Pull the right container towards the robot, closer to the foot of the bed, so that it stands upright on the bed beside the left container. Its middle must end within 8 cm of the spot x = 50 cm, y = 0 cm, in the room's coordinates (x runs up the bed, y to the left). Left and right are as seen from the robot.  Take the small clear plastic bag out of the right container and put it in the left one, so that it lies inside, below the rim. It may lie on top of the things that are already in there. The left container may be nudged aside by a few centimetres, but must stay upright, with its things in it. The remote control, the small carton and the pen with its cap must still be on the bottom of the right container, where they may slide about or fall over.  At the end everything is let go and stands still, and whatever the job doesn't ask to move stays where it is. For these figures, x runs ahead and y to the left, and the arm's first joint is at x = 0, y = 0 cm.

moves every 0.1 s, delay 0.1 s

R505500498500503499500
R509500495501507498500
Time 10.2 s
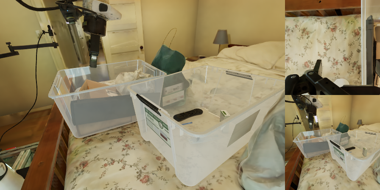C528 R451537374479593469461521589088e378447317

R523500488502517495494
R535499482504526492494
R546499475505535489490
R552499472506541488495
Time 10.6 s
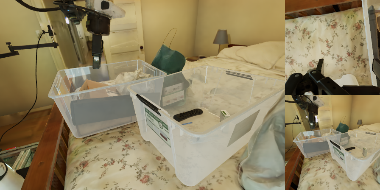C528 R458537371480594474476521595081e379447316

R553499471507544487491
R553500472507546487495
R553500473507546487491
R553500473507546487495
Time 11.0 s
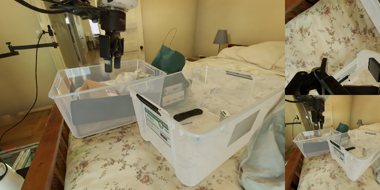C528 R473537362484598485515517597071e380447315

R553501474507546487491
R553501474508546487495
R550501475507543488492
R547501477507540489495
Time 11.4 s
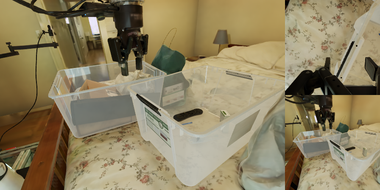C528 R491536353495600497559506581061e382447314

R535502483506531492495
R526502489505524495500
R514501496504515497500
R507501500503509499500
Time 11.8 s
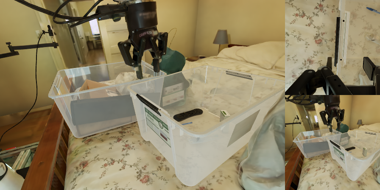C528 R503536345505600502583495556055e385447313

R504500502502505499500
R502500502502503500500
R502500502
R502500502
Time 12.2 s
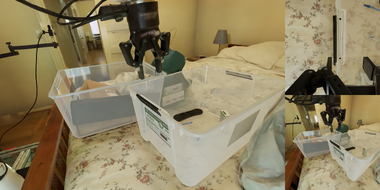C528 R504536345506600502585494552055e385447313

R502500501
R502500501
hold
hold
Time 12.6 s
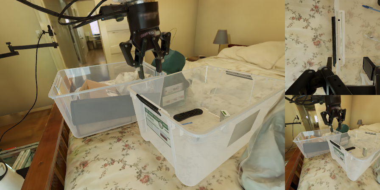C528 R504536346506600503586493551055e385447313

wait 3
R503502496
R506506491
R513516479
R519525468500498500500
R526536454499496500500
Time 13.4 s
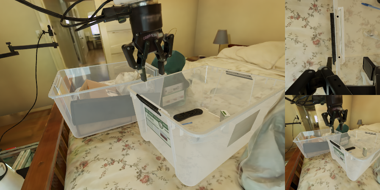C528 R507538343506600504587493549055e387447313

R529544445499494500500
R525548451499494500500
R520550460499494500500
R511549477498495500500
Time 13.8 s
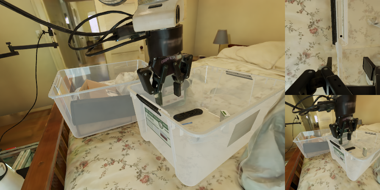C528 R516550328506600505587492550055e396449312

R504548489498495500500
R499539496498495500500
R496530498498495500500
R495517498498496500460
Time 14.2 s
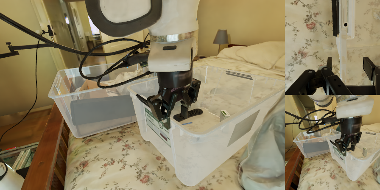C528 R519564324506600505586493550055e404451311

R495508498498496499460
R495502498498496499460
R494500498498496499460
R494500498498496499469
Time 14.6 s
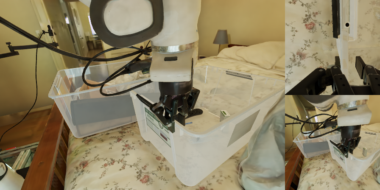C528 R519567324506600505586493550026e406451311

R495500499498495499479
R497500501498495499488
R497500501498495499488
R497500501498495499488
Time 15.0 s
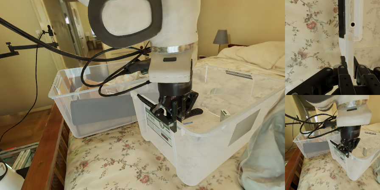C528 R518567323505600505586493550013e406451311

R497500501499496499490
R497500501
R496500501
R496500501
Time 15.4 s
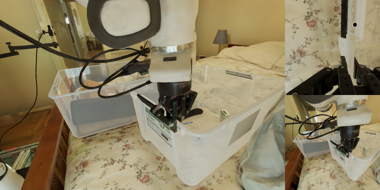C528 R519567323506600504584493553013e405451311

R493498499
R490496497
R482491490500502502490
R474486483499503502490
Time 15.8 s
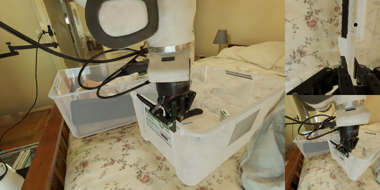C528 R518567323507600504584492554013e405451311

R462480475499504502490
R451475467499505503490
R440472460499506504490
R431471454499506505490
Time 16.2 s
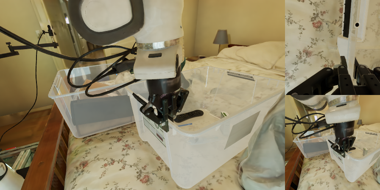C528 R513565322507600503584492553013e399449311

R425473449499507505490
R422475447499506505490
R421477451499505505490
R421481458499503504490
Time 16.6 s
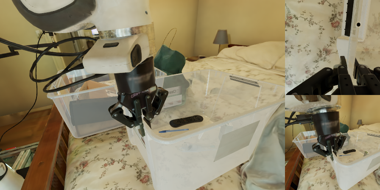C528 R496558311505600502587495549013e381447310

R424483463499504503490
R426484466499503502490
R429486468499503502490
R432488469499503502490
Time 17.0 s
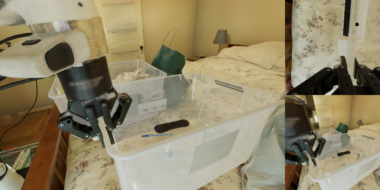C528 R479555303502600501588498548013e364448310

R439490471500503501490
R445492473
R457492478
R467492482
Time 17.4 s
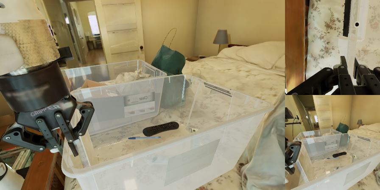C528 R461555296501600500589499546013e346453311

R478492487499502501536
R486491489499502501536
R491491490500502501534
R495492492500502501524
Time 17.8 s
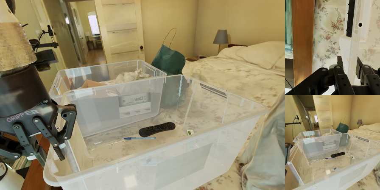C528 R455555294502600500589499546028e339456313

R496493492500502502515
R496494493501502502505
R497493494
R500493496
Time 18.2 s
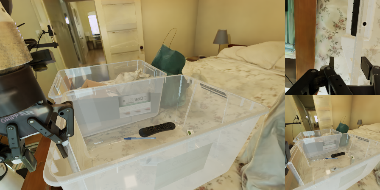C528 R454554293501600499589500545048e338457313

R502494498
R502497499
hold
hold
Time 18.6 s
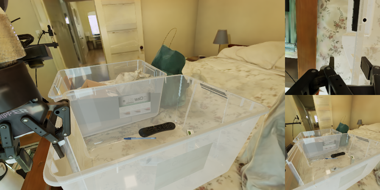C528 R454553292501600500590499544048e337457313

hold
hold
hold
hold
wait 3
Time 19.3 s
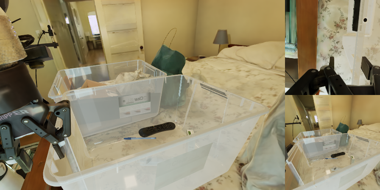C528 R454553292500600500590500545048e338457313

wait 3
R501495501
R501490501
R502476502
R502463503
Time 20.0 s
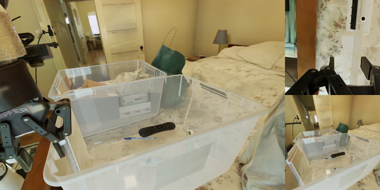C528 R454552291500600500590500545048e338457313

R506455507
R510453512500499500500
R520464524500491500507
R528476534499485501507
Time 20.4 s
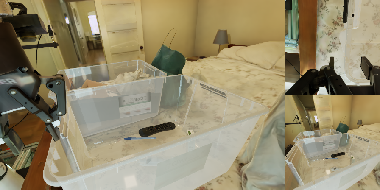C528 R457540291501600500589499546049e339457313

R541491547499477503508
R551501555499472504500
R560511560500468505505
R567518562500466504500
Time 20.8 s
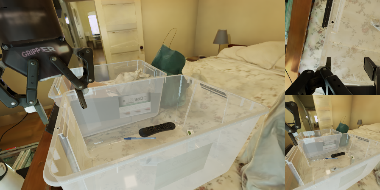C528 R467535303501600498576501565058e346453310

R568532560500464504506
R566542558500464504500
R559555553500464504506
R554563548499464503500
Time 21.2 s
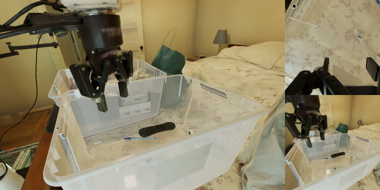C528 R484543319499600496548504588065e368447309

R548570543499464503506
R544573539499465502500
R537575531498469502500
R531576526498473501500
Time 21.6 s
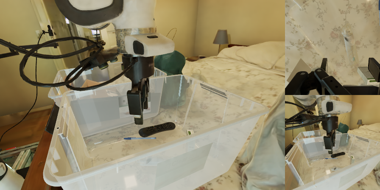C528 R497564331497600495514505599071e391448312

R522568518499483500500
R515559513500490499500
R509541509500495499500
R505526507500497499500
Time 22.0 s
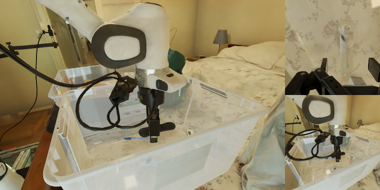C528 R502585335496600494496506600071e408452315

R504512506
R503503506
R503499505
R502498505
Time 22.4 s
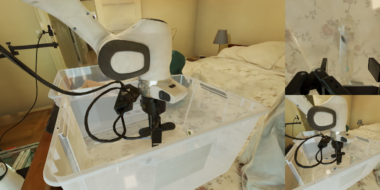C528 R503590335495600494495506600071e412454316

R502498505
R501498505
R500499505
R499499504
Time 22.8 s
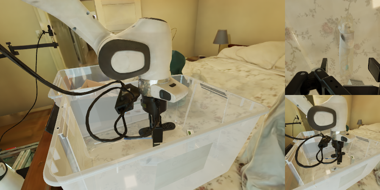C528 R504590336496600494495506600071e412454316

R498499503
R498499501
R498500500
R498500499
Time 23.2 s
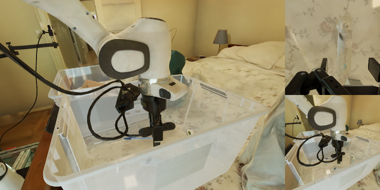C528 R504590337497600494494506600071e412454316

R498500499
R498500499
R498499499
R498499499
R499499499
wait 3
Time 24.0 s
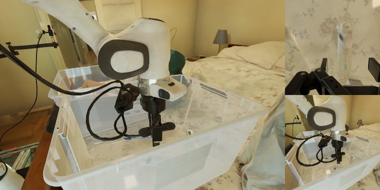C528 R504590337497600494494506600071e412454316

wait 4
R499505500
R498509501500499500500
R497522503500498500500
R495534504500496500500
R495547506500495501500
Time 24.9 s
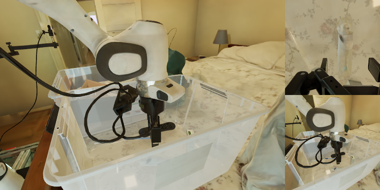C528 R503591336497600493494506600071e412454316

R495556507500494501500
R497555507500496501500
R499551506501497501500
R501546504
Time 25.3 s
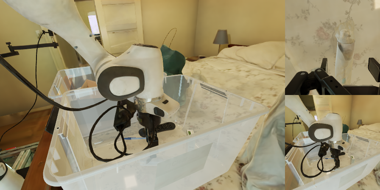C528 R500605337498600493489506599071e419458317

R503543502
R504535501
R505529499
R507520498499500500460
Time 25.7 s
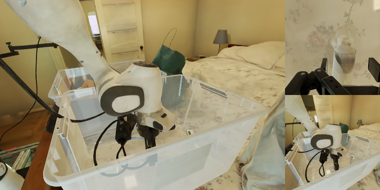C528 R498616338497600495488505599071e426463319

R508512498499500500460
R509508499499500500460
R509506499499500500460
R509506499499500500460
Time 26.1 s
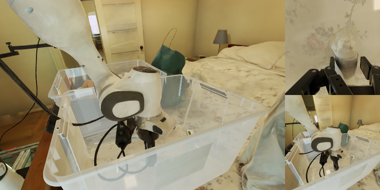C528 R498618338498600495488505599042e428464319

R508506499499500500464
R507506499499500501470
R504506500499500501470
R501506500499500501470
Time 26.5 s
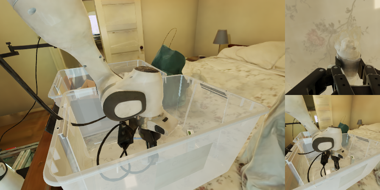C528 R500618338498600495488505599030e428465319

R499506499
R497505499
R497504499
R497502499
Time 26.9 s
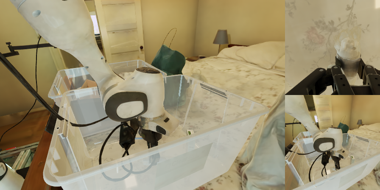C528 R501619338498600494488506599030e429466320

R497496500
R498489500
R498471502
R499452503
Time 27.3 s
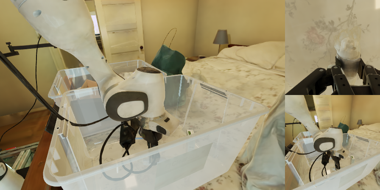C528 R501619338498600494488506599030e429465320

R500435505
R499422507
R496429507
R492442507
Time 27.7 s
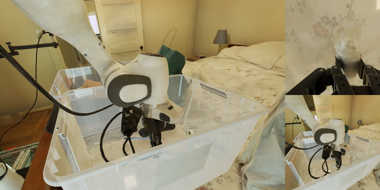C528 R503607338497600492488508599030e423461319

R490462505
R489477504
R489486504
R489489504503499501490
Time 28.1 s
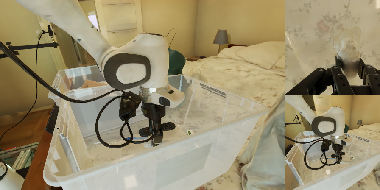C528 R504598339498600491489508599030e417457318

R490489503
R493490500
R496493498
R498496498
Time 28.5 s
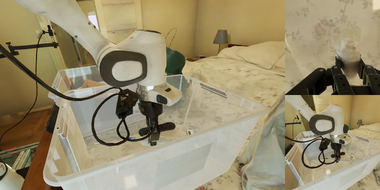C528 R502596340497600493488506599030e415456317

hold
R501502500
R502503501
R502503501
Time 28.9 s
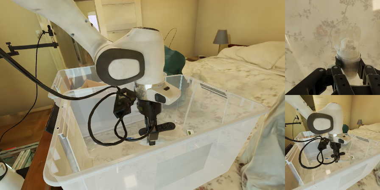C528 R501594339497600494488506599030e413455317

R502503501
R502503501
R502503501
R502502501
R503502501
R503501501
R503501501
R504500501
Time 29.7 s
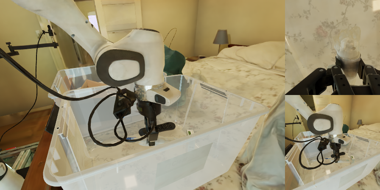C528 R500595339497600494488506599030e413455317

R504500501
R503500501
hold
hold
hold
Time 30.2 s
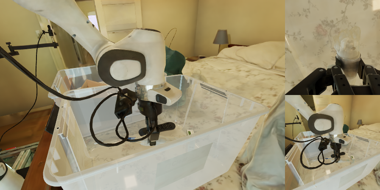C528 R501595340497600494488506599030e414455317

hold
R500494501
R500489501
R501473502
R499458502
R498435503500492502490
R496418504501484503490
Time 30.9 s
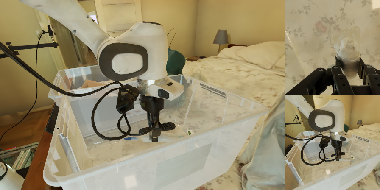C528 R503592340498600494488506599030e413455317

R495406505502477503490
R494402505503474503490
R489408510503471504490
R485415516503470505490
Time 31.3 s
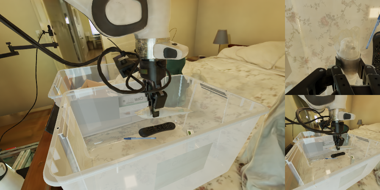C528 R504567343496600495470504595030e402450315

R477433530503469505490
R471447542503468505490
R461467557503468505490
R454480566502469505490
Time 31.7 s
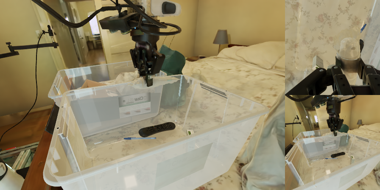C528 R498543353493600498438498579030e393448315

R449490570502470505490
R448495570502471505490
R448496569502471505490
R450496567502471504490
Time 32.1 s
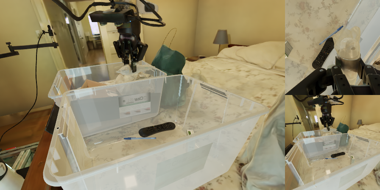C528 R484540377490599498417492556030e390448318

R451496568502472504490
R452497569502472505490
R454500569502472505490
R457503569502471505490
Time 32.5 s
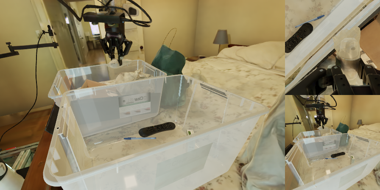C528 R469540396488599497406489532030e388448321

R463515561502472506490
R469526553502472506490
R479546539502472506490
R488563530502471505490
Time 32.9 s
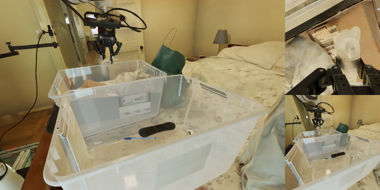C528 R453544418483598496401483500030e394450327

R496576520502472503490
R500583513502473502490
R501577507502479501490
R500567504501485500490
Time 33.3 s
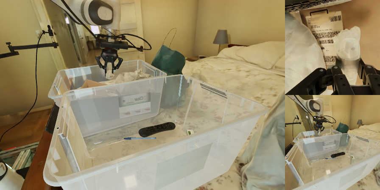C528 R450562425479598494406478475030e403455334

R501550501500491498490
R502538499500495497490
R502527498500497497490
R502521497500497496490
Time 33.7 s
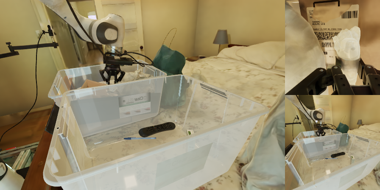C528 R449581427477597493409476465030e411460339

R503514496499497496490
R503508495499498496490
R503504495499498496490
R503502495499498496490
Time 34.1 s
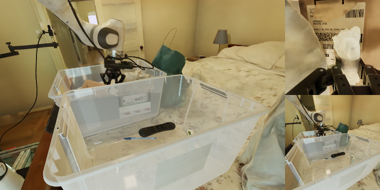C528 R449585427477597493410476464029e413461340

R503502495499498496490
R503502495499498497490
R502502495
R501501495
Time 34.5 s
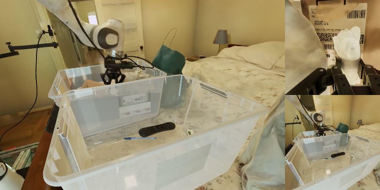C528 R449585427479597492410477463029e413462340

R501500496
R501499496
R500499497
R500499497
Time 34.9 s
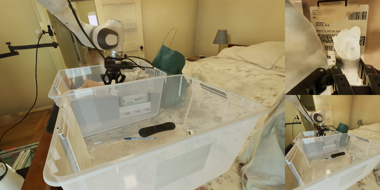C528 R450586426480598492410478463029e413461340

R499499498
hold
hold
hold
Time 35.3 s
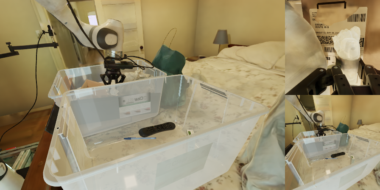C528 R450586425480598492410479463029e412461340

hold
hold
R500500501500501500520
R500500501500501500520
R500500501500501500520
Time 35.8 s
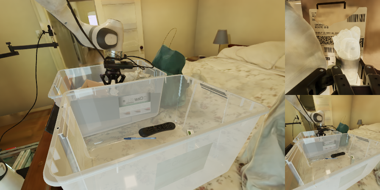C528 R450586425480598492410479463033e412461340

R500500501500501500513
hold
hold
hold
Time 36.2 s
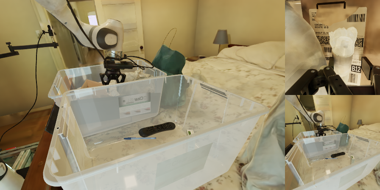C528 R450586425480598492410479463050e412461340

hold
hold
hold
hold
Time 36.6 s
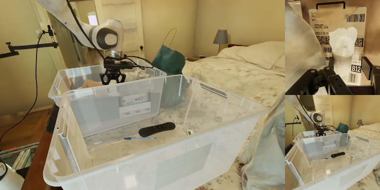C528 R450586425480598492409479463050e412461340

hold
R500494501
R501488501
R501472500
R501457500
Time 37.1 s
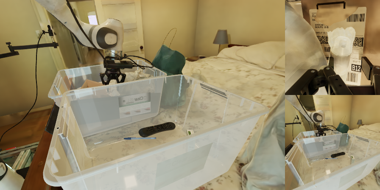C528 R450585426481598492409479464050e411460339

R500445498
R499438498
R499432496500499503520
R499429495500499503520
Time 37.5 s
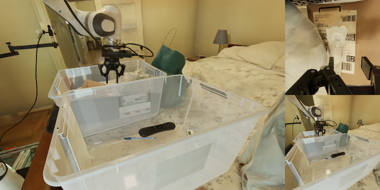C528 R451573426483598492409481464050e407457337

R499432494501498503531
R499436494501498504521
R498451495501497504516
R498464497501497505506
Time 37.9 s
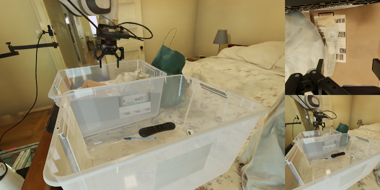C528 R452551424484598492408483466083e400453332

R498481499500497505500
R497491500500497505500
R497497500500497505500
R497498500501497505500
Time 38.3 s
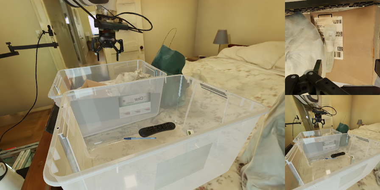C528 R452544424484598492408483466088e398452331

R498498501501497505500
R498498501501497505500
R499498501500497504500
R500499502500498503500
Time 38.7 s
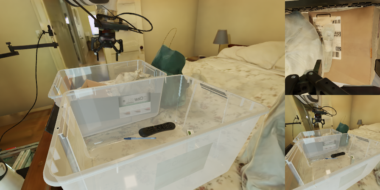C528 R452544423483598492408481465088e398452331

R500501503
R500501503
hold
hold
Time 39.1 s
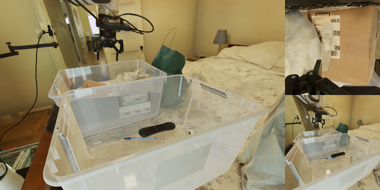C528 R452544424480598492410479463088e400453331

hold
hold
hold
hold
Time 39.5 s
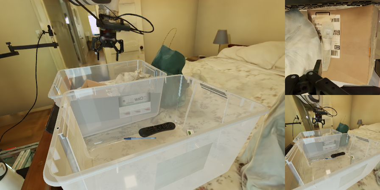C528 R452544424480598492410478463088e400453332

hold
hold
hold
hold
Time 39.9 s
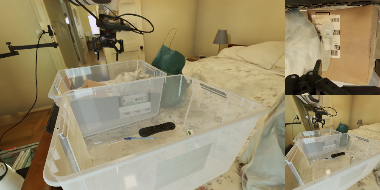C528 R452544424480598492410478463088e400453332

hold
hold
hold
hold
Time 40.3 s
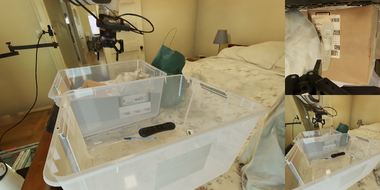C528 R452544424480598492410478463088e400453332

hold
hold
hold
hold
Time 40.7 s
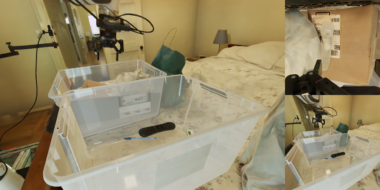C528 R452544424480598492410478463088e400453332

done
